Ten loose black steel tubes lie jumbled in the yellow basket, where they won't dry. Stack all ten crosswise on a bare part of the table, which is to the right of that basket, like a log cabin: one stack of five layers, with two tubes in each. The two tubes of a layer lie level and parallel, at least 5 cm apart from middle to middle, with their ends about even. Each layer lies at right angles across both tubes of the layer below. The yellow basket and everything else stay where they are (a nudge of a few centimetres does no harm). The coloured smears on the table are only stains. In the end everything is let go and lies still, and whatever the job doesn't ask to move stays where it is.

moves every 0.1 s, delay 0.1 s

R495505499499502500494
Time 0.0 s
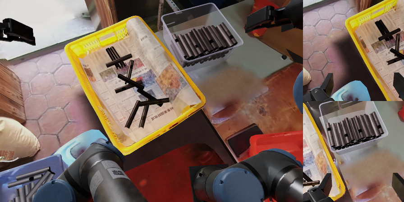C566 R571584337498586550600500504087 L415589328500589546600498505087

R490511499499503501494
R479523498498508502488
R472531497497511503494
R460543495494519505488
R454551494492525506494
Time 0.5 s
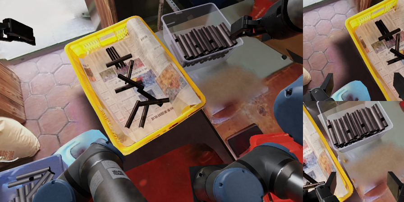C566 R561595336501588547599504491075 L415589328500589546600498505087

R448557494490531508489
R448558494489534508494
R449556494489535509489
R450555493489536509494
R450555494489535509488
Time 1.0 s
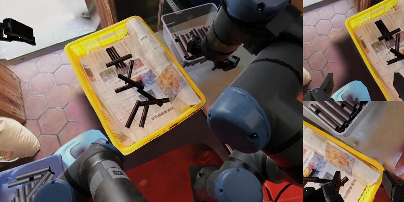C566 R538620333509595528580510441058 L415589328500589546600498505087

R450556494488536509493
R450559494488535509488
R450561493489535509494
R452562493490531508488
R454562494491528507493
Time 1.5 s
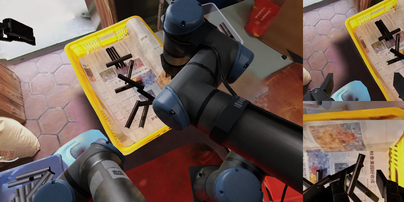C566 R516647331504600507536505407046 L415589328500589546600498505087

R465557496493520505494
R474551497496514504500
R487537498498506502500
R494527499
R499513500
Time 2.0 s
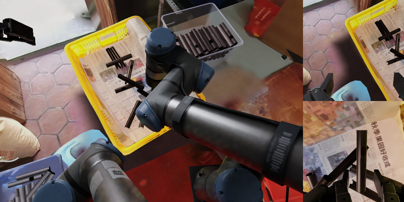C566 R505667329499600500516500401039 L415589328500589546600498505087

R500506500
hold
hold
R500512499
R501523497
R501532496
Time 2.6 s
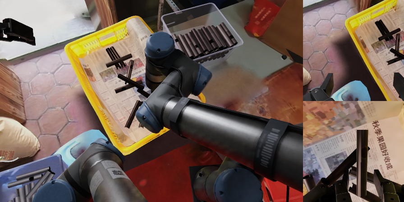C566 R505672329499600500516500401039 L415589328500589546600498505087

R501531497500501499500
R500524499
R500517500
R500507500500500500460
R500502500500500500460
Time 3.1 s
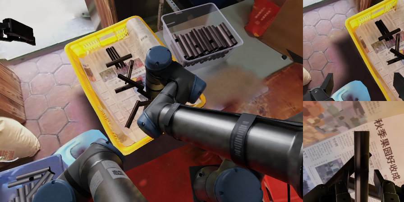C566 R505682328500600500515500401039 L415589328500589546600498505087

R500499500500500500461
R500499500500500500476
R500499500500500500479
R500499500500500500479
R500491500500500500479
R499484501
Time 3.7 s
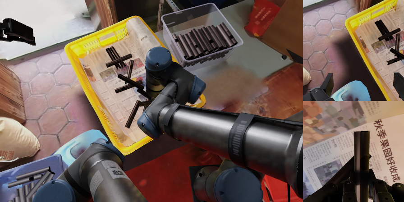C566 R505682328501600499515499401021 L415589328500589546600498505087

R501466501
R504456501
R525447502501497501490
R544449504501495501490
R566460505501493500490
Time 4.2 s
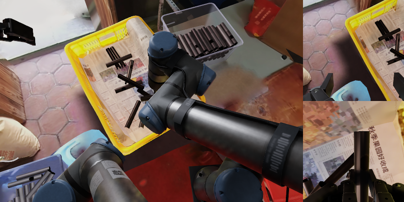C566 R513663328500600500518500402021 L415589328500589546600498505087

R573472505500493500490
R579485505500491500490
R581490505500490500490
R581496505500490500490
R581498505500490500490
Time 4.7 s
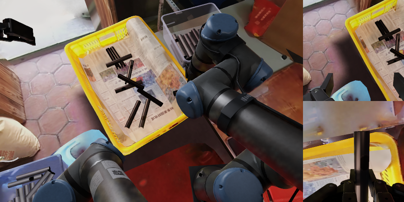C566 R547655331500600500531500405021 L415589328500589546600498505087

R581504505500490500490
R581507505500490500490
R579516506500490500490
R577523505500491500490
R566538505500492500490
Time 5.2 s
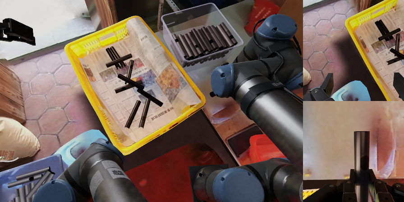C566 R584660333500600500546500411021 L415589328500589546600498505087

R558550503500493500490
R535556502500494500490
R520554500500496500490
R505541500
R503530499
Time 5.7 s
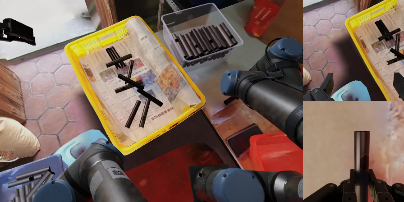C566 R599682334500600500553500415021 L415589328500589546600498505087

R500515500
R500509499
R500502500
hold
hold
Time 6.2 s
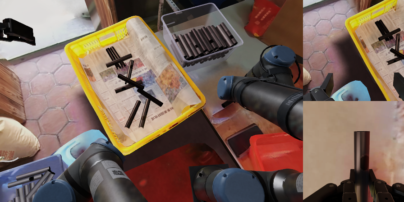C566 R599686334500600500553500415021 L415589328500589546600498505087

hold
R500501500500500500519
R500501500500500500519
R500494500500500500519
R500487500500500500512
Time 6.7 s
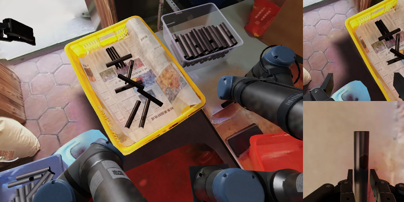C566 R599686334500600500553500415039 L415589328500589546600498505087

R498470501
R497460502500501500500
R482447504500505500500
R469444506500509500500
R448450509501514500500
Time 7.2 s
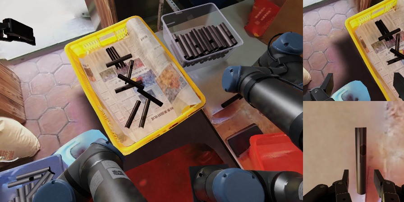C566 R594668335500600499548500412040 L415589328500589546600498505087

R439460511501516500500
R429474512500518500500
R427480513500518500500
R425489512500520500500
R425493512501521500500
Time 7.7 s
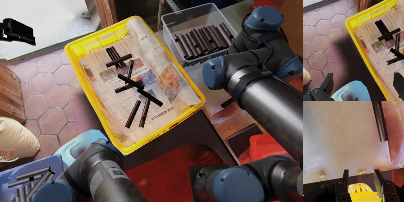C566 R564656340500600500522500403040 L415589328500589546600498505087

R425497512500522500500
R425499513500522500500
R424499513500522500500
R423500513500522500500
R424501513500521500500
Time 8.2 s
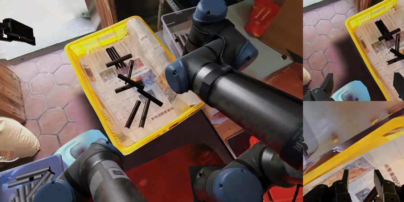C566 R529655345500600500488500401040 L415589328500589546600498505087

R424502513500521500500
R424504512500519500500
R424506513500519500500
R427511512500516500500
R429516512500514500500
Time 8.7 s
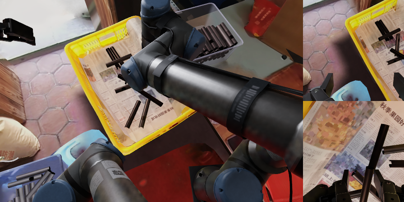C566 R495657351500600500458500409040 L415589328500589546600498505087

R444523509500510500500
R457528507501507500500
R479527503500504500500
R490522502
R499512501
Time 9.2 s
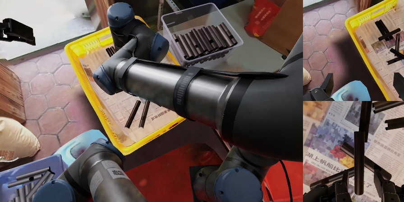C566 R478668354500600500449500414040 L415589328500589546600498505087

R500506500
hold
hold
R500511500
R500522500
R500531500
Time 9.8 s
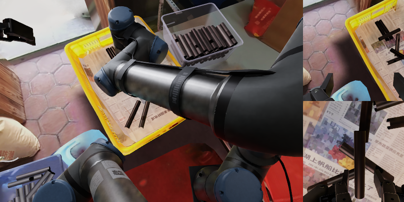C566 R478673354500600500449500414040 L415589328500589546600498505087

R500531500
R500523500
R500515500
R500506500500500500460
R500502500500500500460
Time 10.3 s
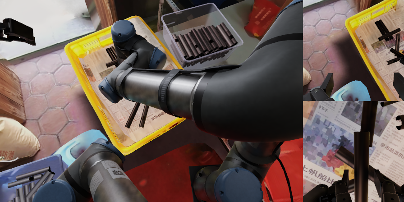C566 R478682354500600500449500414039 L415589328500589546600498505087

R500500500500500500461
R500499500500500500476
R500499500500500500479
R500499500500500500479
R500492500500500500479
R500485500
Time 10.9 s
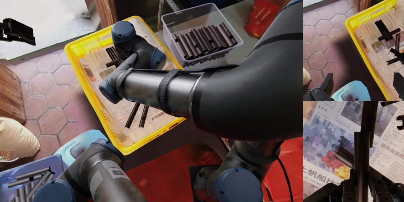C566 R478682354500600500449500414021 L415589328500589546600498505087

R500469501
R501459501
R517448500501495500490
R533445500501491500490
R555453500501486500490
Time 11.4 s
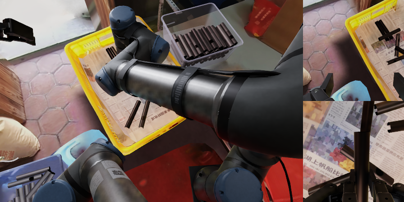C566 R483664354500600500453500412021 L415589328500589546600498505087

R565464499500485500490
R574478498500483500490
R575484499500481500490
R576491499500480501490
R576494498500479500490
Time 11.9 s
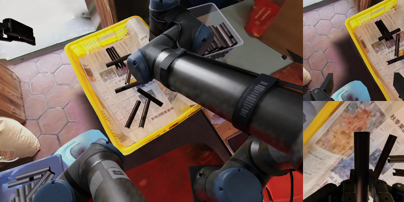C566 R515654353500600500479500402021 L415589328500589546600498505087

R577497497500478500490
R577498498500477500490
R578500499500477500490
R577503498500478500490
R576508498500478500490
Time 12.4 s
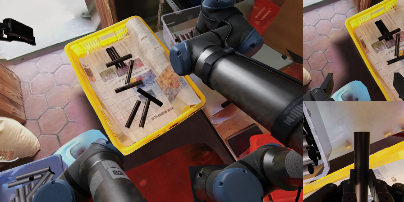C566 R550653352500600499514499401021 L415589328500589546600498505087

R576512498501479500490
R572522499501480500490
R570531498500481500490
R557545499500483500490
R547554498500485500490
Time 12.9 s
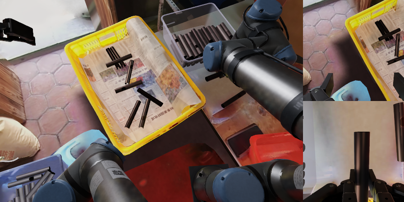C566 R582664352500600500544500410021 L415589328500589546600498505087

R526555499500490500490
R515550499499493500490
R503536500500497500490
R502527499
R500514500
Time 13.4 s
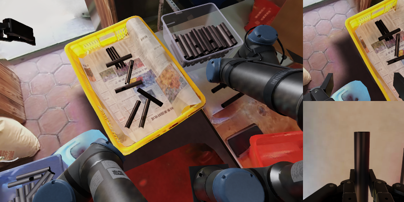C566 R589684351500600500553500415021 L415589328500589546600498505087

R500509500
R500503500
hold
hold
hold
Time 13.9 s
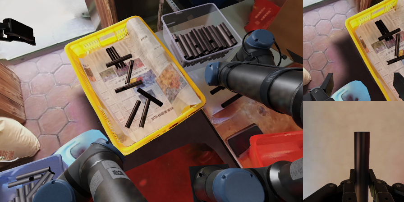C566 R589687351500600500553500415021 L415589328500589546600498505087

R500500500500500500519
R500501501500500500519
R500493501500500500519
R500486500500500500512
R499469501
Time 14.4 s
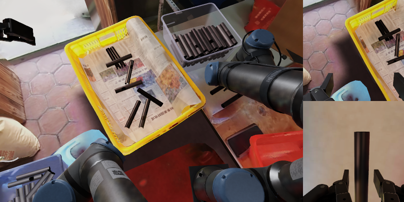C566 R589685351500600500553500415040 L415589328500589546600498505087

R498458501
R489442505
R481435506
R462438511
R450446514
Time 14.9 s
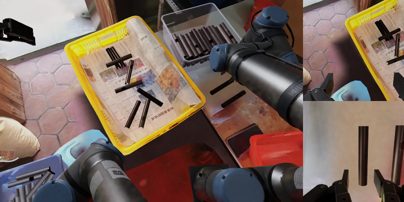C566 R583661353500600500553500415040 L415589328500589546600498505087

R435463517500501500500
R431473519
R426488520
R425495521500501500500
R425500520
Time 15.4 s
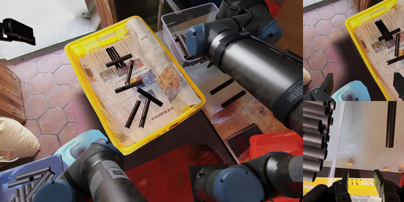C566 R552650361500600500552500414040 L415589328500589546600498505087

R425499520
R425500520500501500500
R424500520
R425500520
R425500520500501500500
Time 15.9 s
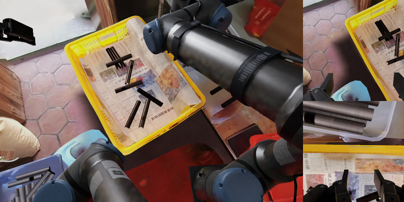C566 R517650370500600500550500414040 L415589328500589546600498505087

R425502520
R425504520
R425507520500501500500
R425511520
R429519518
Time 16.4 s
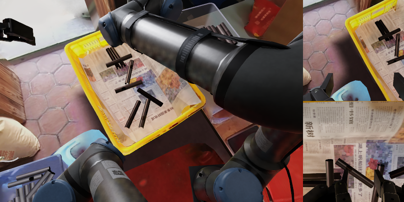C566 R484652380500600500549500413040 L415589328500589546600498505087

R432525517
R450533513
R464537510500501500500
R485533504
R492525502
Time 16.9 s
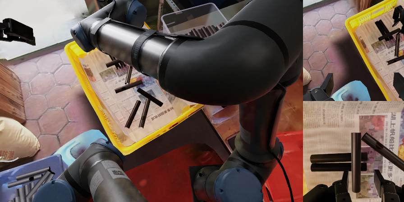C566 R462666385500600500548500412040 L415589328500589546600498505087

R500513500
R500507500
hold
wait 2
R500511500
R500522500
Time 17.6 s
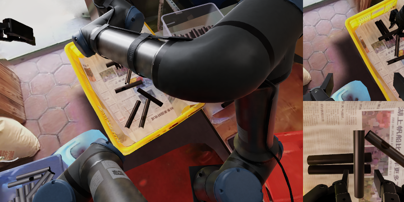C566 R462670385500600500548500412040 L415589328500589546600498505087

R500531500
R500531500
R500523500
R500516500
R500507500500499500460
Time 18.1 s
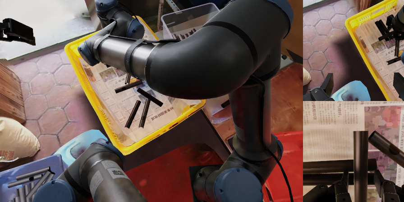C566 R462681385500600500548500412040 L415589328500589546600498505087

R500503500500499500460
R500500500500500500461
R500500500500500500476
R500500500500500500479
R500500500500500500479
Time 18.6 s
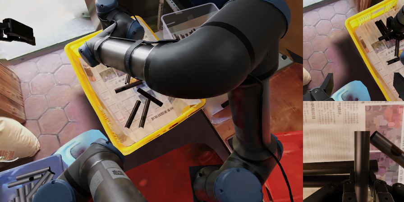C566 R462682385500600500549500413021 L415589328500589546600498505087

R500492500500500500479
R500484500
R501466500
R502453500500499500490
R516441496500494500490
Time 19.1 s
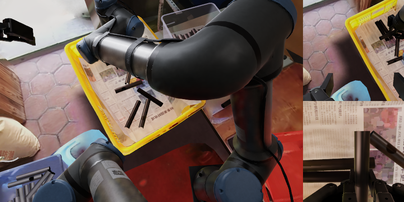C566 R463673385500600500549500413021 L415589328500589546600498505087

R530437493500489500490
R551444487500484501490
R562455484500483500490
R573471481500480500490
R575478481501479500490
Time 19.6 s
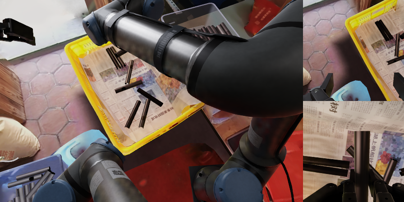C566 R484651379500600499567499426021 L415589328500589546600498505087

R577488480500477501490
R577491480500476501490
R577496480500474500490
R578497479501473500490
R578498480501473500490
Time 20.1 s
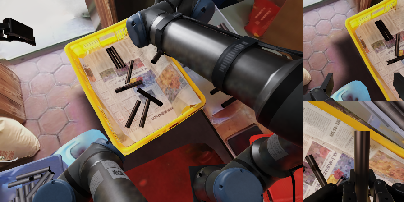C566 R519648370500600499591500458021 L415589328500589546600498505087

R578498480500473500490
R577498480500473500490
R578498479500473500490
R578500479501474500490
R578501480501474500490
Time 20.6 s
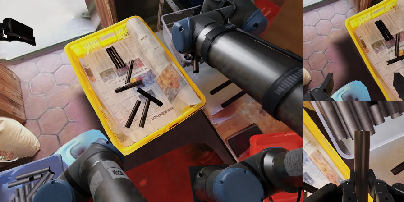C566 R554648361500600499600500499021 L415589328500589546600498505087

R577506479500475500490
R577509480500475500490
R574519480500478500490
R573526481501479500490
R562542483500482500490
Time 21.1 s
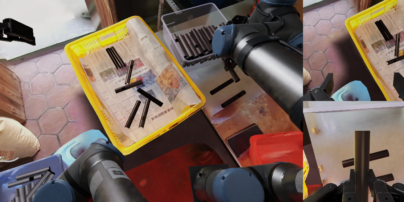C566 R588654352500600500594500535021 L415589328500589546600498505087

R552553486500483500490
R531557491499487500490
R517553495500490500490
R504540499500495500490
R502529499
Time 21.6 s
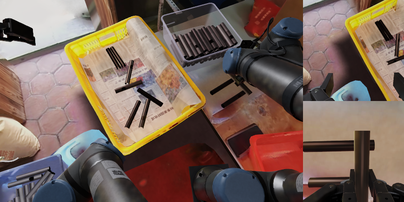C566 R603677348500600500585500553021 L415589328500589546600498505087

R500515500
R500509499
R500503500
hold
hold
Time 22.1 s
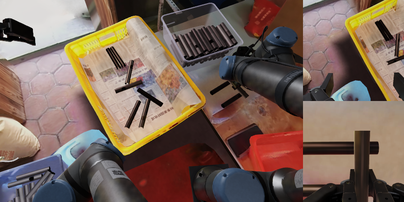C566 R603681348500600500585500553021 L415589328500589546600498505087

hold
hold
R501500500500500500519
R501500500500500500519
R500494500500500500519
R500487500500500500512
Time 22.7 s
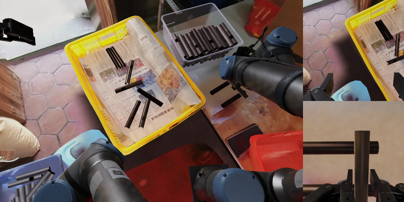C566 R603681348500600500585500553039 L415589328500589546600498505087

R497471500
R495460500
R477452499500498500500
R462452498500496500500
R441460497501494500500
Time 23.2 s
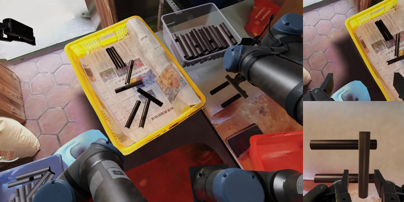C566 R596665347500600499584500555040 L415589328500589546600498505087

R434469496501494500500
R426482494500493500500
R426487494500492500500
R425493494500492500500
R425495494500492500500
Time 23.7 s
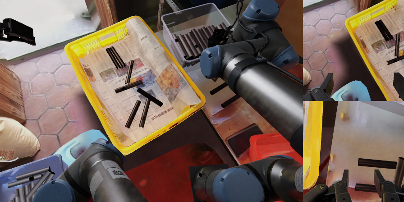C566 R564656345500600500577500564040 L415589328500589546600498505087

R425499494500491500500
R425500494500491500500
R425501494500491500500
R424503494500492500500
R425508494500492500500
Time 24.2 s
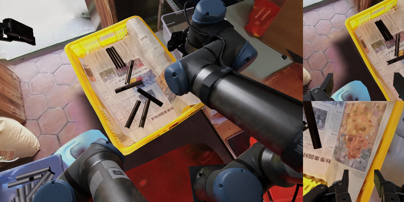C566 R530656343501600500568500574040 L415589328500589546600498505087

R425511495500493501500
R430520495500493500500
R433525496500494500500
R452534497500496500500
R467536498500497500500
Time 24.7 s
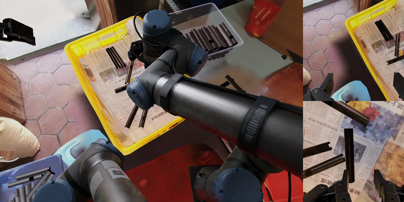C566 R499665341500600500560500580040 L415589328500589546600498505087

R487532498
R494524499
R500512500
R500506500
hold
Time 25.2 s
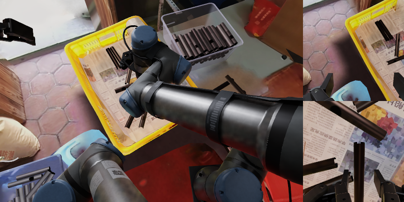C566 R496675340500600500559500581040 L415589328500589546600498505087

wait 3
R500511500
R499522500
R499531500
R499530500
R500523500
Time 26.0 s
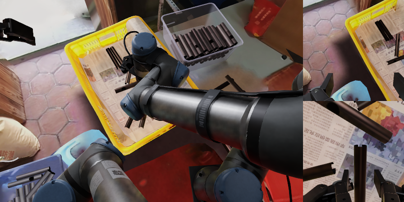C566 R495684341500600500559500581040 L415589328500589546600498505087

R500515500
R500506500500501500460
R500502500500501500460
R500500500500500500461
R500500500500500500476
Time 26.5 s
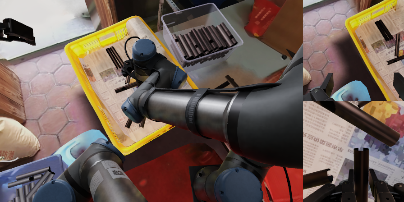C566 R495687340500600500559500580021 L415589328500589546600498505087

R500500500500500500479
R500500500500500500479
R500492500500500500479
R500485500
R501469501
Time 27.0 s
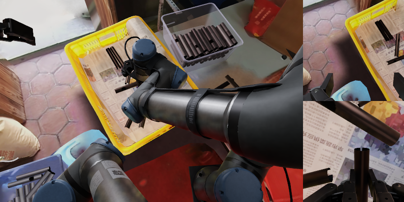C566 R495686340501600499559500580021 L415589328500589546600498505087

R501458501
R514444502501502501490
R527439501500504501490
R550447502500506501490
R561458502500507500490
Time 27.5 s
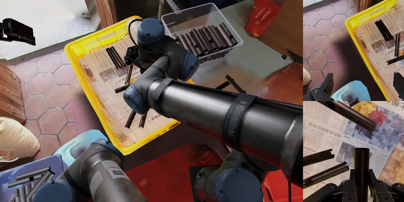C566 R504663341500600499562500578021 L415589328500589546600498505087

R573473502501508500490
R575480502500509500490
R578491502500510500490
R578495502500510500490
R578501501500510500490
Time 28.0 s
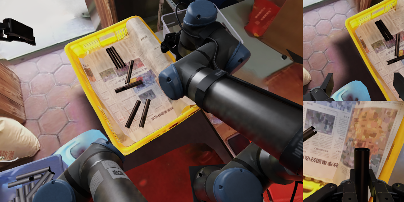C566 R538656342500600500573500568021 L415589328500589546600498505087

R578503501500510500490
R577510501500509500490
R575515502501509501490
R568529502500508500490
R560540501500507500490
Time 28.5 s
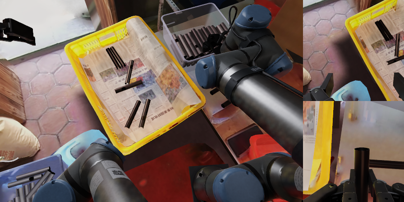C566 R572661343500600500582500557021 L415589328500589546600498505087

R538547500500505500490
R522547500500503500490
R506537500
R503527499
R501513499
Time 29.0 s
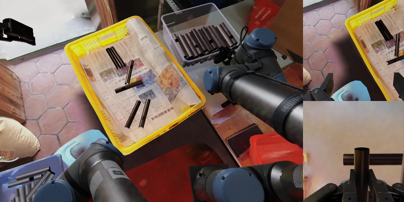C566 R583679343500600500585500553021 L415589328500589546600498505087

R500508499
R500502500
hold
hold
hold
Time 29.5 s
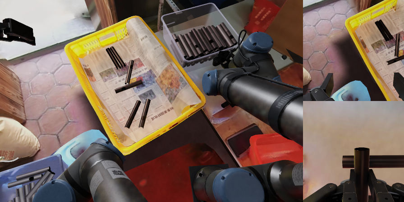C566 R583681342500600500585500553021 L415589328500589546600498505087

R500500500500500500519
R500501500500500500519
R500494500500500500519
R500487500500500500512
R498471500
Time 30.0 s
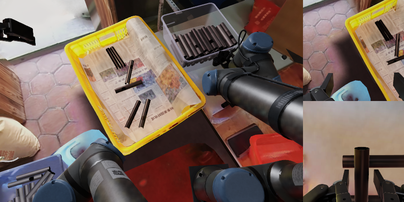C566 R583680342500600499585500553040 L415589328500589546600498505087

R496462500501501500500
R480452496501505500500
R465451491500509500500
R445458485500514500500
R437469482500516500500
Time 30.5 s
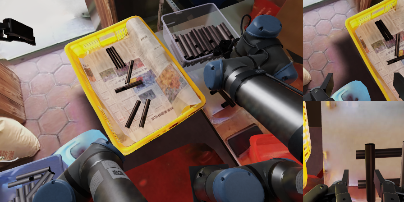C566 R572661339501600499589500545040 L415589328500589546600498505087

R430482480501518501500
R429487479500519501500
R428494478500520500494
R428496478500520500494
R428501478500520500494
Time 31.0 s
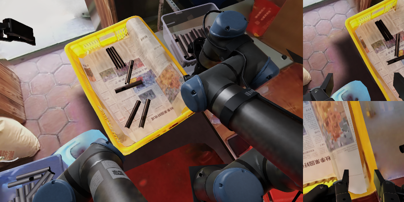C566 R540656330500600500599500516034 L415589328500589546600498505087

R428502479500520500500
R428507479500520500500
R429510479500519500500
R433520480500516500500
R437527482500514500500
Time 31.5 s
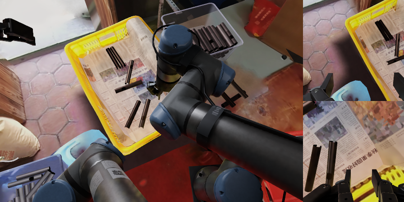C566 R508659321500600500599500486033 L415589328500589546600498505087

R455535487500510500500
R471538491500507500500
R489532496
R494524498
R500512500
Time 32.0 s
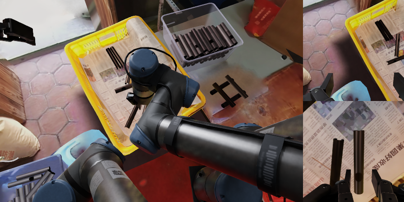C566 R495673317500600500597500476033 L415589328500589546600498505087

R500505500
hold
hold
R500509500
R500519500
R500526500
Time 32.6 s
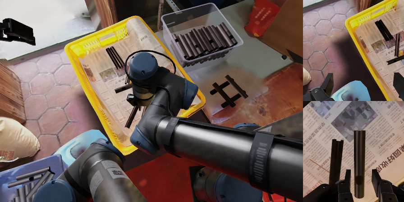C566 R495678317500600500597500476033 L415589328500589546600498505087

R500525500
R500520500
R500517500
R500512500
R500509500
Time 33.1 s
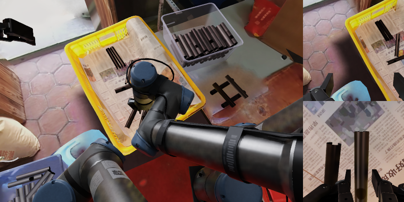C566 R494686317500600500597500476033 L415589328500589546600498505087

R500504500500500500466
R500501500500500500466
R501500500500500500467
R501500500500500500479
R501500500500500500479
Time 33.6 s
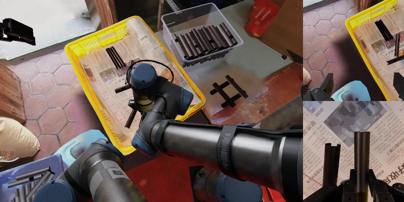C566 R494687317500600500597500476021 L415589328500589546600498505087

R500500500500500500479
R500493500
R500486500
R501469500
R502458501
R516446503501504501490
R529442506501508500490
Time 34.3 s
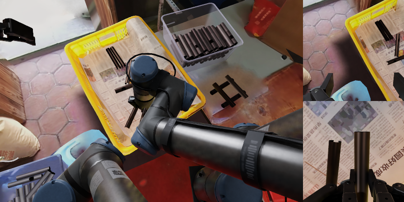C566 R496674317500600500597500476021 L415589328500589546600498505087

R550449509500512500490
R560459511500512500490
R572475512500514501490
R574482512500515501490
R576490513500517500490
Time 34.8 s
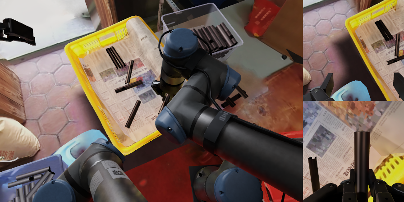C566 R524657322500600500590500456021 L415589328500589546600498505087

R576493512500517500490
R577498512500518500490
R577499512500518500490
R577502512500517500490
R576503513500517500490
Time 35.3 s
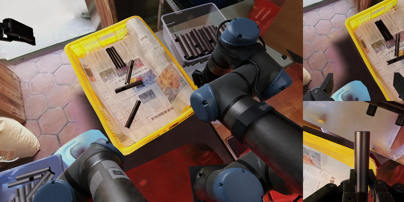C566 R559655327500600500574500433021 L415589328500589546600498505087

R576507514500516500490
R576509514500516500490
R572518512500513500490
R569525512500512500490
R547535508500508500490
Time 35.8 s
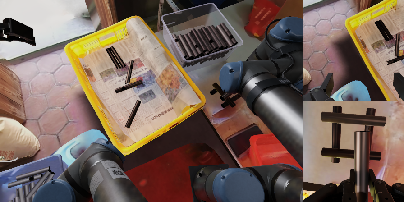C566 R592662333500600500557500418021 L415589328500589546600498505087

R530540506500506500490
R510535502
R505527501
R500514500
R500509500
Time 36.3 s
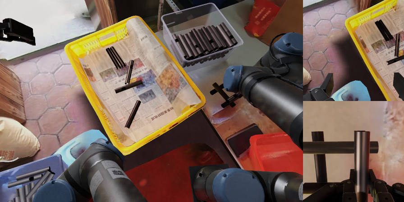C566 R600675334500600500553500415021 L415589328500589546600498505087

R500503500
R500502500
hold
hold
R500501500500500500519
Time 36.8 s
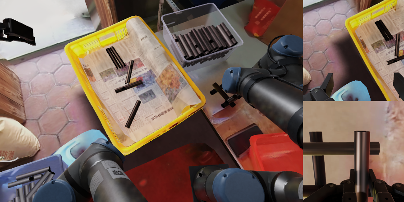C566 R600676334500600500553500415021 L415589328500589546600498505087

R500501500500500500519
R500493500500500500519
R500485500500500500512
R494469499
R488460499501499500500
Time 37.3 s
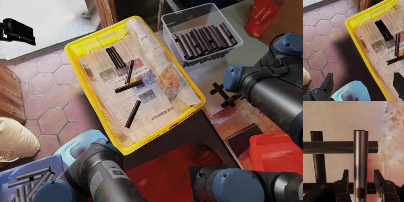C566 R599672334500600499553499415040 L415589328500589546600498505087

R465457496501496500500
R446463493501493500500
R428474489500491500500
R424482488500490500500
R421490487500488500500
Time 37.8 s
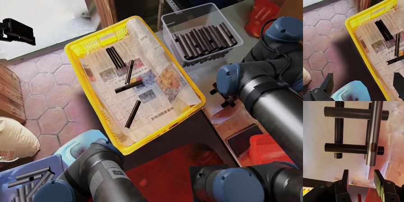C566 R576657330500600500561500421040 L415589328500589546600498505087

R421493488500487500500
R421497487500486500500
R421498487500486500500
R421499487500486500500
R422499487500486500500
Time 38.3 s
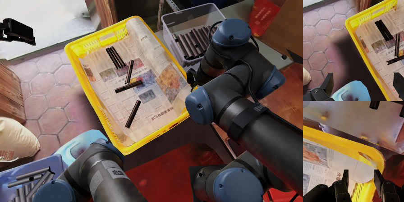C566 R540656325500600500577500436040 L415589328500589546600498505087

R421501488500486500500
R421502488500487501500
R420506488500487500500
R421509488500488500500
R424518488500489500500
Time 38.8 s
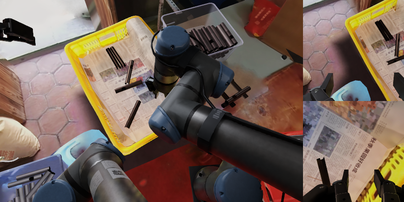C566 R504658319500600500589499453040 L415589328500589546600498505087

R428524489500491501500
R446533491500493500500
R461537493500495500500
R483534497
R492527498
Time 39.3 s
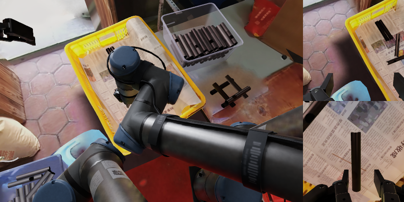C566 R481672316500600500593500463040 L415589328500589546600498505087

R499513500
R500505500
hold
hold
R500511500
R499522500
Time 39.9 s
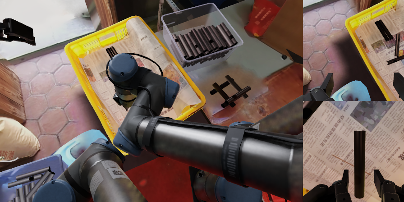C566 R481675316500600500593500463040 L415589328500589546600498505087

R500531500
R500530500
R500523499
R500515499
R500506500500500500460
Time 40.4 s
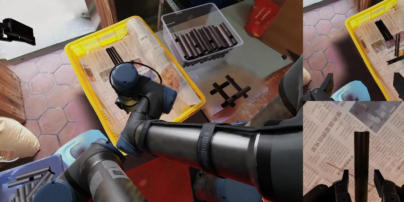C566 R481687316500600500593500463040 L415589328500589546600498505087

R500502500500500500460
R499500500500500500461
R499500500500500500476
R499500500500500500479
R499500500500500500479
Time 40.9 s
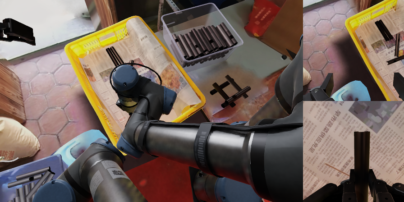C566 R481687316500600500593500463021 L415589328500589546600498505087

R500492500500500500479
R500484500
R501466501
R502455501
R518444507500504501490
R534441511500506501490
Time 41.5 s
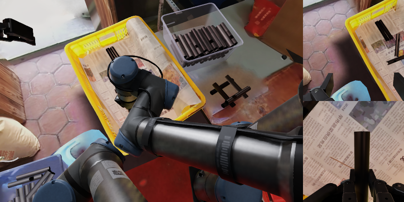C566 R483673316501600500593499462021 L415589328500589546600498505087

R555450519500510501490
R564460521500510500490
R573476524500512500490
R575483524500512500490
R577492525500513500490
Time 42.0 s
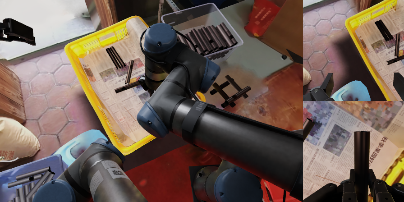C566 R512657326500600500585500447021 L415589328500589546600498505087

R577495525500514500490
R577498525500514500490
R578499525500515500490
R578501525500514500490
R577503525500514500490
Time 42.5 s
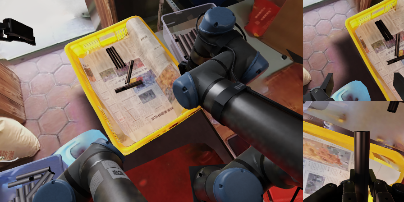C566 R547655337500600499571499429021 L415589328500589546600498505087

R577506526501513500490
R577509526500512500490
R574517524500511500490
R570524523500510500490
R550536516500507500490
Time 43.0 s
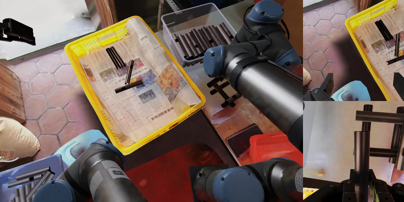C566 R581661348500600500557500418021 L415589328500589546600498505087

R533542511500505500490
R512537504
R505528501
R500515500
R500510499
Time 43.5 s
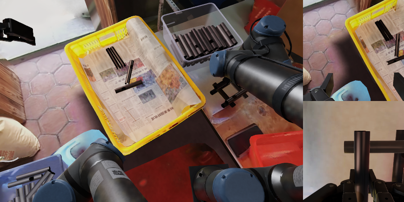C566 R589676351500600500553500415021 L415589328500589546600498505087

R500503500
hold
hold
hold
hold
R500500500500500500519
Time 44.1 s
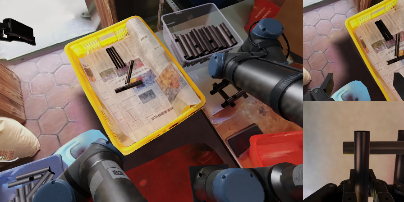C566 R589676351500600500553500415021 L415589328500589546600498505087

R500500500500500500519
R500493500500500500519
R500485500500500500512
R494469500
R489459500
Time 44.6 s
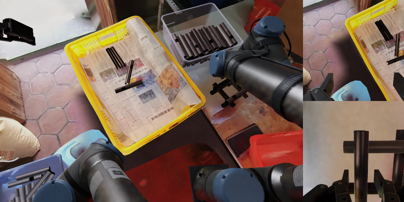C566 R589672351500600499553499415040 L415589328500589546600498505087

R465457499501501500500
R446463499
R427474498501502500500
R424481498500503500500
R420489497500503500500
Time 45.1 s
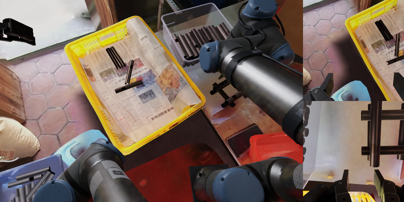C566 R565657351500600500551500414040 L415589328500589546600498505087

R420493497500503500500
R420496498500503501500
R420498498500504501500
R420500498500503500500
R420500497500503500500
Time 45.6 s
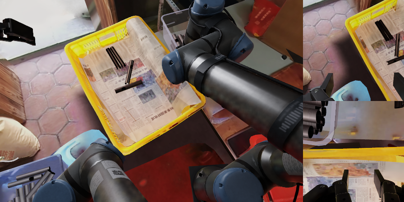C566 R528655350500600500546500411040 L415589328500589546600498505087

R420501498500503500500
R420502498500504500500
R420507498500503500500
R421510498500503500500
R424519498
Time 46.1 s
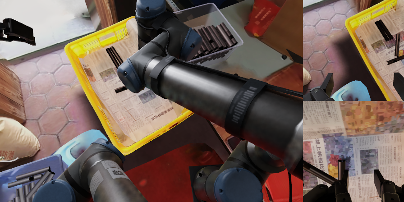C566 R492657349500600500542500409040 L415589328500589546600498505087

R427524497500502500500
R445534498
R461538498500502500500
R483535500
R493527499
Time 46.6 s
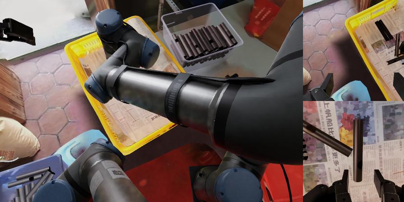C566 R469671348500600500539500408040 L415589328500589546600498505087

R500514500
R501506500
hold
hold
R501512500
R500523499
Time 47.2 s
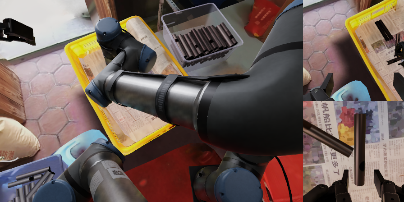C566 R469675348500600500539500408040 L415589328500589546600498505087

R500531499
R500530499
R500523500
R500516500
R500507500500501500460
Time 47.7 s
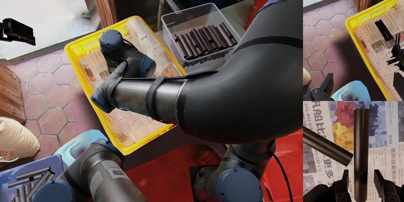C566 R469687348500600500539500408040 L415589328500589546600498505087

R501503499500501500460
R500500500500500500461
R500500500500500500476
R500499500500500500479
R500500500500500500479
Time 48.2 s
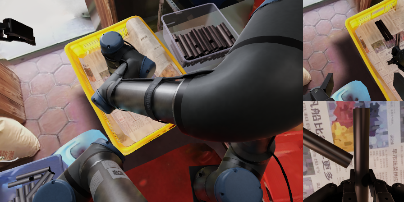C566 R469687348500600500539500408021 L415589328500589546600498505087

R500500500500500500479
R500493500
R500485500
R500469500
R500458500
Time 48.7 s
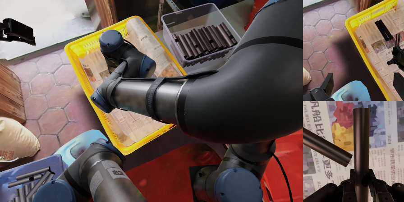C566 R469683348500600500539500408021 L415589328500589546600498505087

R509444500500494500490
R518437500500489500490
R536437499500483501490
R548443499500482501490
R562458497500479501490
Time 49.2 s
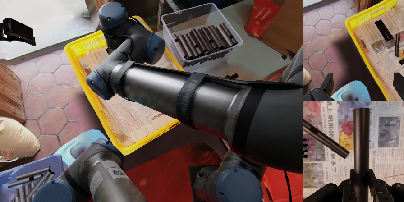C566 R480658348500600500554500416021 L415589328500589546600498505087

R568468497500477500490
R573480496500475500490
R575485497500474500490
R576492496500472500490
R577496496500471500490
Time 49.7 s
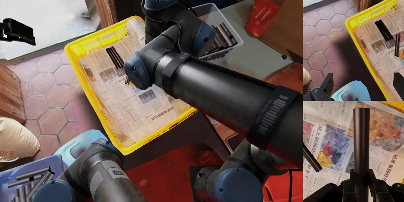C566 R512648346500600500582499443021 L415589328500589546600498505087

R576498496500471500490
R577499497500471501490
R576499497500471501490
R576500496500470500490
R576500496501471500490
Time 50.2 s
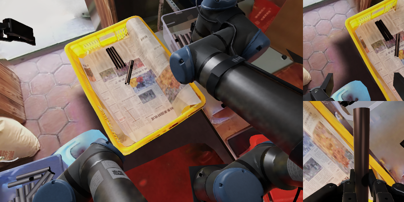C566 R547648345500600499599500486021 L415589328500589546600498505087

R577500496501472500490
R577502497500473500490
R575504496500474500490
R575510496500476500490
R575513497500477500490
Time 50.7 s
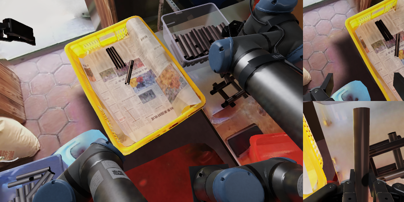C566 R581649343500600500596500528021 L415589328500589546600498505087

R569524497500480500490
R564531498500482500490
R542540498500487500490
R525543498499491500490
R507536499500496500490
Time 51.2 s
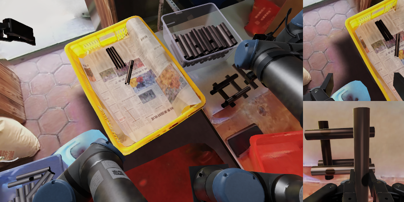C566 R605664342500600500585500552021 L415589328500589546600498505087

R504526500
R500514500
R500508499
R500503499
hold
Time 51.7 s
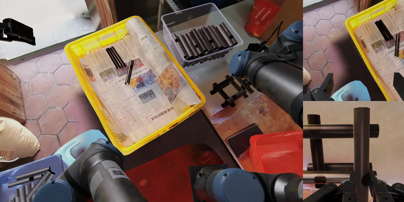C566 R606671342500600500585500553021 L415589328500589546600498505087

hold
hold
hold
R500500500500500500519
R500501500500500500519
R500493500500500500519
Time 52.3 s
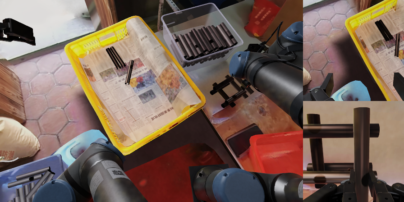C566 R606671342500600500585500553027 L415589328500589546600498505087

R500485500500500500512
R493468502
R487458504500501500500
R462456510500504500500
R444463513500506500500
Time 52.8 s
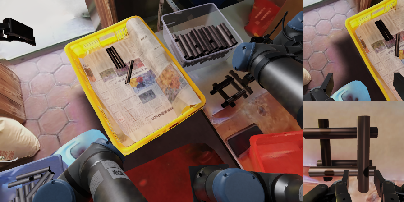C566 R602658343500600499586500551040 L415589328500589546600498505087

R426475517501509500500
R424481518501510500500
R421490518500511500500
R421492518500511500500
R420497517500512500500
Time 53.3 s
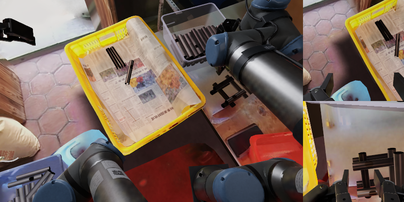C566 R568651351500600500593500538040 L415589328500589546600498505087

R420498518500513500500
R420499518500514500500
R420499518500514500500
R420500517500514500500
R420500518500514500500
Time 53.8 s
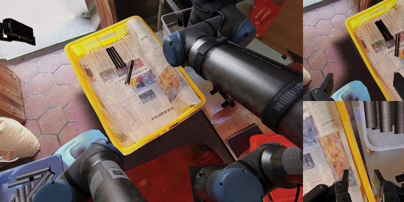C566 R531650359500600500599500517040 L415589328500589546600498505087

R420502518500513500500
R420504518500513500500
R421510517500512500500
R422514517500512500500
R427526516500510500500
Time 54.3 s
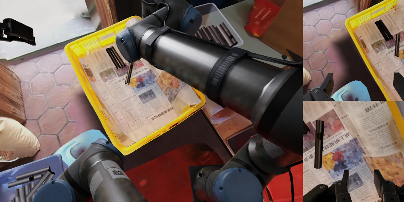C566 R496654367500600499600500497040 L415589328500589546600498505087

R431535515501509500500
R452544510500506500500
R468546507500505500500
R487538503
R493529500
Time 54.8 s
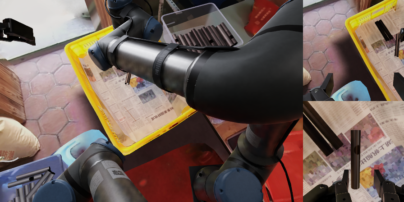C566 R475671372500600500599500486040 L415589328500589546600498505087

R499514499
R500506499
hold
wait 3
R499511500
R499522501
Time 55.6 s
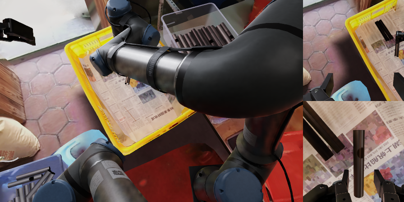C566 R475675372500600500599500486040 L415589328500589546600498505087

R499531501
R499530501
R500523500
R500516500
R500507500500500500460
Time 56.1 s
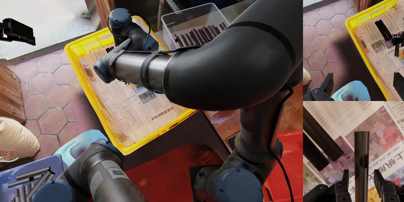C566 R475687372500600500599500486040 L415589328500589546600498505087

R500503500500500500460
R500500500500500500461
R500500500500500500476
R500500500500500500479
R500500500500500500479
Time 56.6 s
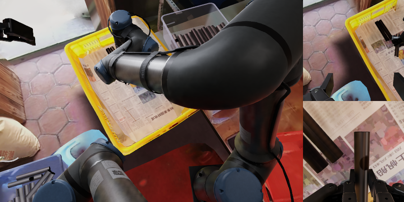C566 R475687372500600500599500486021 L415589328500589546600498505087

R500492500500500500479
R500485500
R500468500
R501456500
R510441497501497501490
R520434495501494501490
R539437489500491501490
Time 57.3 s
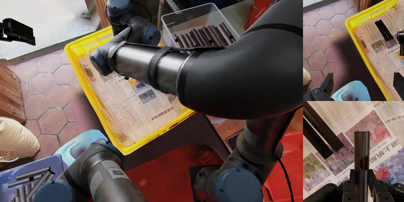C566 R478667371500600500599500490021 L415589328500589546600498505087

R551445485500491500490
R564460481500489500490
R569469479501488500490
R574482478500487500490
R575486477500487500490
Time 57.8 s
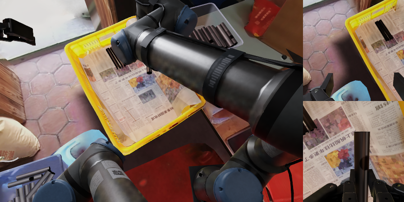C566 R505650362500600500600500507021 L415589328500589546600498505087

R575493478500486500490
R576496477500486500490
R576499477500486500490
R576499477500486500490
R576501477500486500490
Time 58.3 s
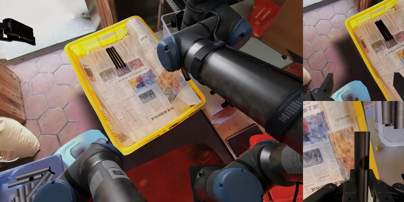C566 R540648352500600500596500529021 L415589328500589546600498505087

R576503477500487500490
R575508477500488500490
R574512477501488500490
R569522478501490500490
R566530479501491500490
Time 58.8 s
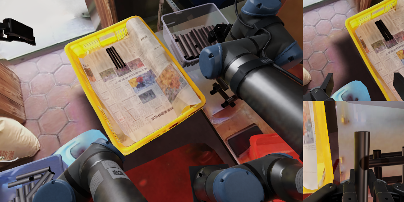C566 R573653341500600500588500547021 L415589328500589546600498505087

R546539486500494500490
R528544492500495500490
R509537498
R504528498
R500514500
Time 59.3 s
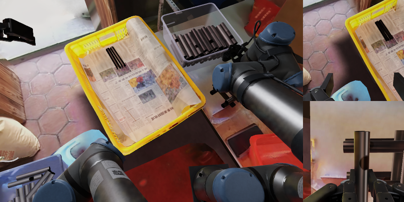C566 R586669338500600500585500553021 L415589328500589546600498505087

R500509500
R500502500
hold
hold
hold
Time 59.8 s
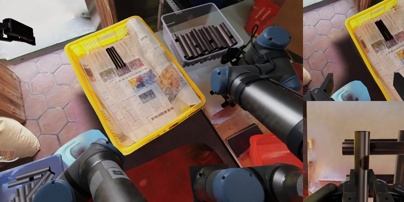C566 R586671337500600500585500553021 L415589328500589546600498505087

hold
R500500500500500500519
R500501500500500500519
R500494500500500500519
R500487500500500500512
R496471502
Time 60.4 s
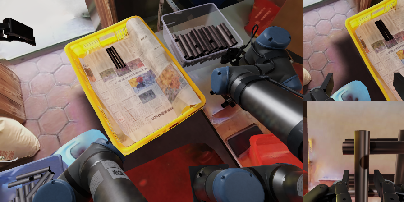C566 R586669337500600500585500553040 L415589328500589546600498505087

R492462504
R471459512
R454464517
R436473523
R432480524
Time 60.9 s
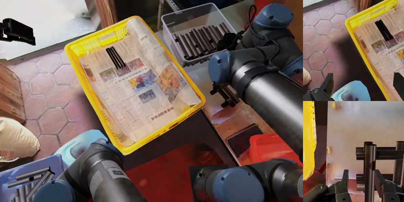C566 R571654342500600500585500553040 L415589328500589546600498505087

R428489525
R428493525
R428497525
R428498525
R428500525
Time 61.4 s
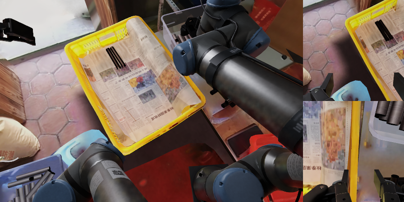C566 R539650353500600500585500553040 L415589328500589546600498505087

R428500526
R428501526
R428501526
R428504525
R429507525
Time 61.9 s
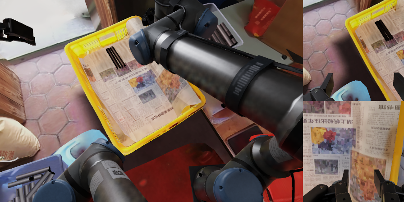C566 R506650365500600500585500553040 L415589328500589546600498505087

R429514525
R431518525500501500500
R436530522
R442537520
R460544514
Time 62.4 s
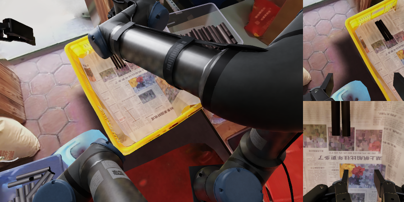C566 R476660375500600500585500552040 L415589328500589546600498505087

R475544510
R491536504
R496528501
R500514500
R500507500
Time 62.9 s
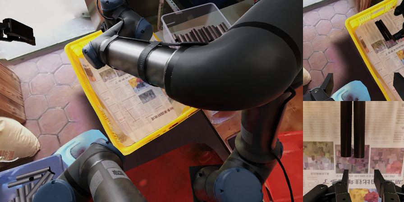C566 R470675377500600500585500552040 L415589328500589546600498505087

hold
hold
R500512500
R500523500
R500531500
R500531500
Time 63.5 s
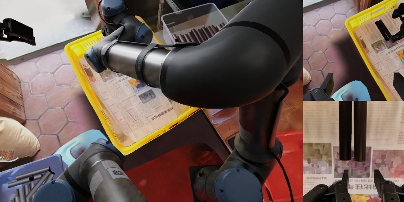C566 R469681377500600500585500552040 L415589328500589546600498505087

R500523500
R500516500
R499506501
R499503503
R495500508
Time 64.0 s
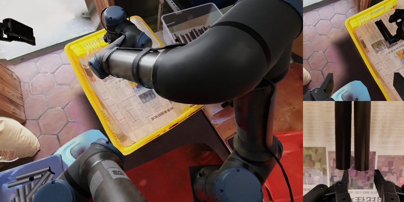C566 R469688378500600500585500552040 L415589328500589546600498505087

R493500513
R491500516
R492500516
R494500511499500500460
R498500506499500500460
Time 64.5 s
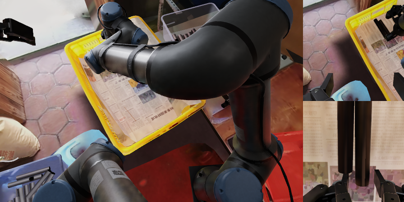C566 R466688383500600500585500552039 L415589328500589546600498505087

R500500502500500500461
R500500501500500500476
R500500501500500500479
R500500500500500500479
R500500500500500500479
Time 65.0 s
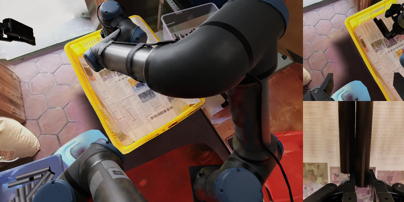C566 R465688384500600499585500552021 L415589328500589546600498505087

hold
R501492500
R501484500
R501467500500501500490
R501454501
R510439497501507500490
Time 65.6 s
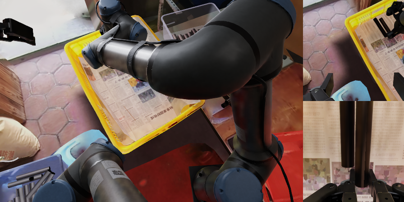C566 R466679383501600499586500552021 L415589328500589546600498505087

R520433492501511500490
R538436484501517500490
R550445478500519501490
R562460472500522501490
R566468470500524501490
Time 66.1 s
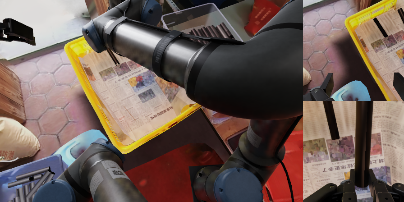C566 R482653376500600500596500529021 L415589328500589546600498505087

R571482467500525500490
R572487467500527500490
R573494467500528500490
R572496468501528500490
R572498468501528500490
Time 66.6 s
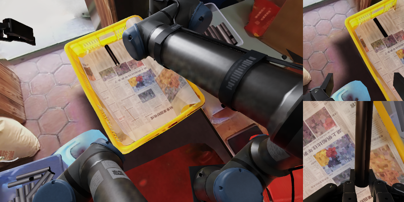C566 R515648361500600499599500487021 L415589328500589546600498505087

R573498467501529500490
R573498467500529500490
R573499467500529500490
R572500467500527500490
R573501467500527500490
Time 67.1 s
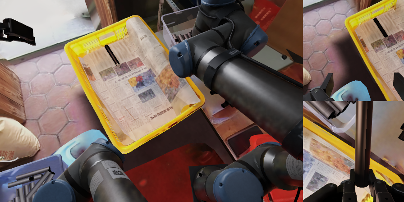C566 R547648346500600500584500445021 L415589328500589546600498505087

R572503466500524500490
R573506466500523500490
R570513467501520500490
R568518469501519500490
R550528477501514500490
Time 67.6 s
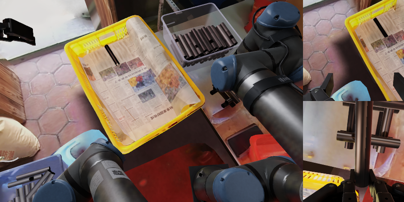C566 R579653331500600500560500420021 L415589328500589546600498505087

R534535485500510500490
R514533494500504500490
R506526497
R501514500
R500509500
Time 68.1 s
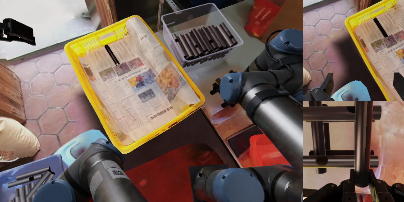C566 R588665327500600500553500415021 L415589328500589546600498505087

R500503500
hold
hold
hold
hold
R501500500500500500519
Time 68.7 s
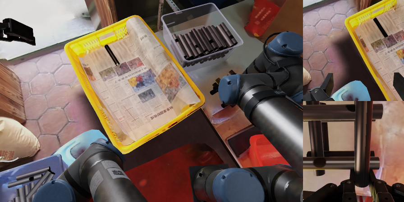C566 R588666327500600500553500415021 L415589328500589546600498505087

R501500500500500500519
R500493500500500500519
R500485500500500500512
R489475506
R478471512500498500500
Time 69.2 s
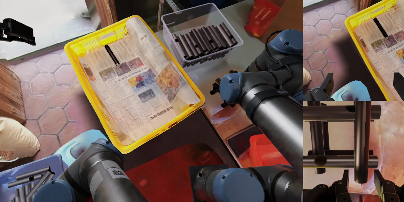C566 R587662327500600500553500415040 L415589328500589546600498505087

R455476524500492500500
R442483531500487500500
R430491537500483500500
R430494537500481500500
R429497537500478500500
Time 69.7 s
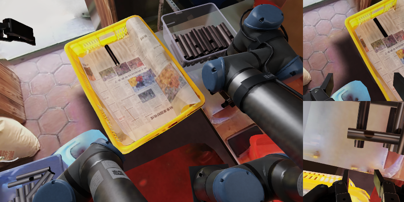C566 R562654341500600500569500427040 L415589328500589546600498505087

R429498537500477500500
R428499538500475500500
R428500538500474500500
R428500538500473500500
R428500537500472500500
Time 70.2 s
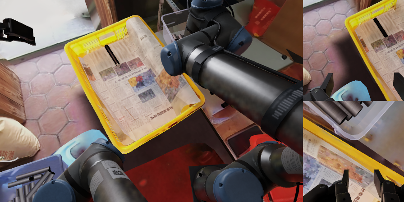C566 R530654358500600500591500459040 L415589328500589546600498505087

R428500537500472500500
R429500537500472500500
R429500537500472500500
R429500537500472500500
R428503537500473500500
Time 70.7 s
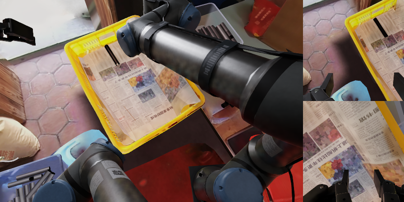C566 R497654375500600500600500502040 L415589328500589546600498505087

R428504537500475500500
R429508536499477500500
R429511536499477500500
R433521534499480500500
R435528533500482500500
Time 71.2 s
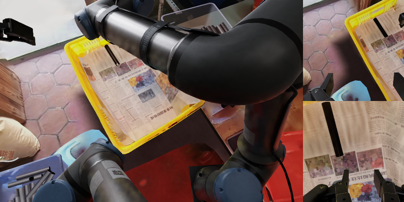C566 R465658391500600500592500539040 L415589328500589546600498505087

R452538524500487500500
R466542517500490500500
R486537507500495500500
R493528504
R500514500
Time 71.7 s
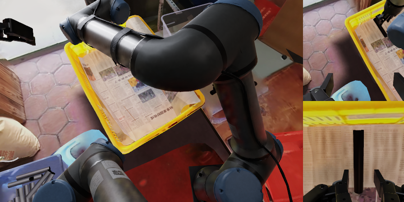C566 R451673398500600500586500551040 L415589328500589546600498505087

R500507500
hold
hold
R500512500
R500523500
R500531500
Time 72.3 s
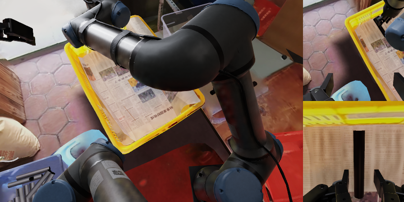C566 R451678398500600500586500551040 L415589328500589546600498505087

R500531500
R500524500
R500517500
R500507500500500500460
R500503500500500500460
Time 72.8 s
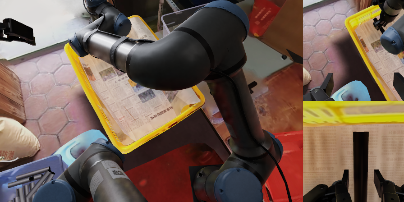C566 R451687399500600500586500551039 L415589328500589546600498505087

R500501499500500500461
R500500499500500500476
R500500500500500500479
R500500500500500500479
R500500499500500500479
R500493499
R500486500
R501469500
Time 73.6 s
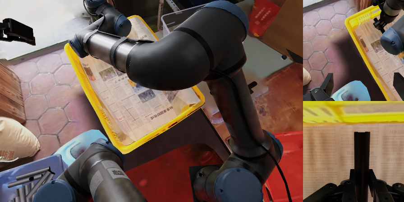C566 R451686398500600500586500551021 L415589328500589546600498505087

R501456501
R511441497500505500490
R520434494500510500490
R538436488500516500490
R550446484500517500490
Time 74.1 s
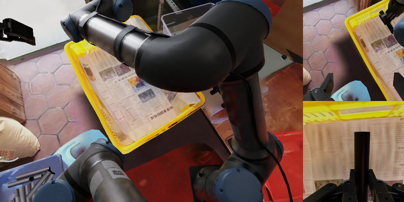C566 R457662396500600500591500542021 L415589328500589546600498505087

R564461479500519500490
R568469478501520501490
R572481476501523501490
R573486476500524500490
R574493475500525500490
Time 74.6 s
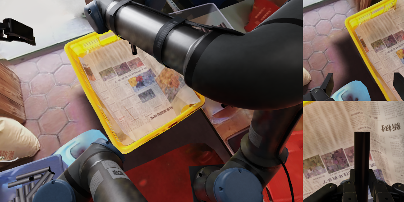C566 R488650386500600500599500510021 L415589328500589546600498505087

R574495476500525500490
R574498475501526500490
R574498476500526500490
R574499475500526500490
R574498476500526501490
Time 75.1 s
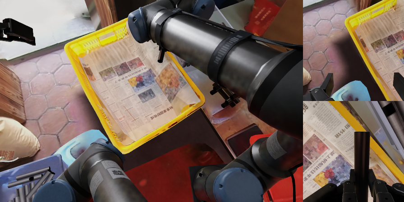C566 R521649374500600499595499470021 L415589328500589546600498505087

R573498475501526500490
R573499475501526500490
R573500475500525500490
R574501476500524501490
R574503475500521501490
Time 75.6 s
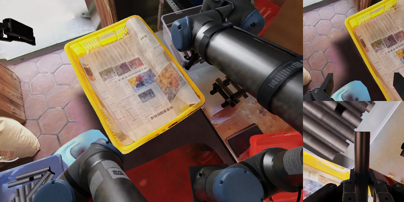C566 R554650363500600499576500435021 L415589328500589546600498505087

R574505475501520500490
R571511476500518500490
R569515477500517500490
R552526483500512500490
R535532488500508500490
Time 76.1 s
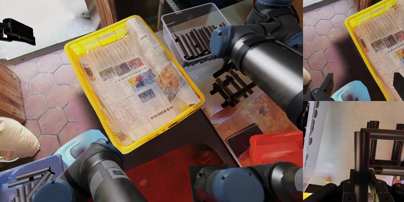C566 R586655353500600500556500417021 L415589328500589546600498505087

R514532495500504500490
R506525497
R500515500
R500508500
R500503500
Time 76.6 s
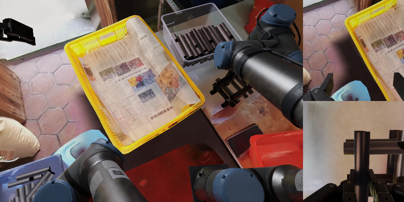C566 R589665352500600500553500415021 L415589328500589546600498505087

hold
hold
hold
hold
R500501500500500500519
R500501500500500500519
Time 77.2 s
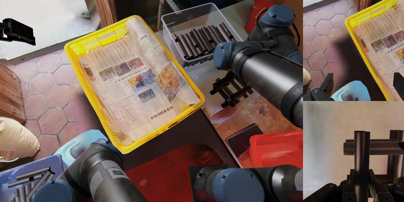C566 R589666351500600500553500415021 L415589328500589546600498505087

R500495500500500500519
R500488500500500500512
R500473500
R500463501
R504450500501500500524
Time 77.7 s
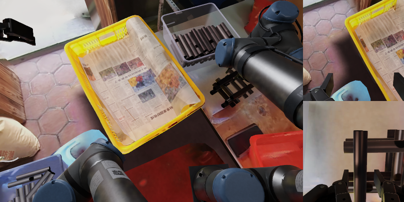C566 R589659351500600499553499415040 L415589328500589546600498505087

R508445500501500500524
R515448498501500500540
R518456498500500500535
R517471498500500500523
R513479499500500500511
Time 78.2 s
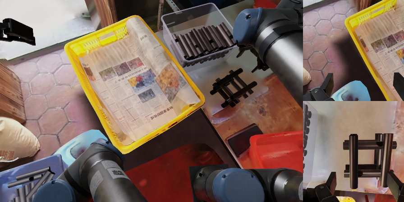C566 R595638351500600499553500415087 L415589328500589546600498505087

R506490499
R503494500
R500498500
hold
hold
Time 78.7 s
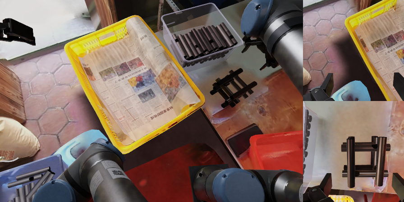C566 R596636350500600499553500415087 L415589328500589546600498505087

hold
hold
hold
hold
hold
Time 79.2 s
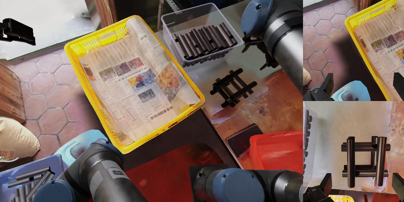C566 R596636350500600500553500415087 L415589328500589546600498505087

hold
hold
hold
hold
hold
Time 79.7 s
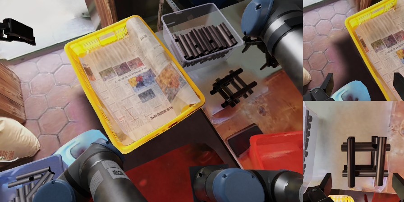C566 R596636350500600500553500415087 L415589328500589546600498505087

done
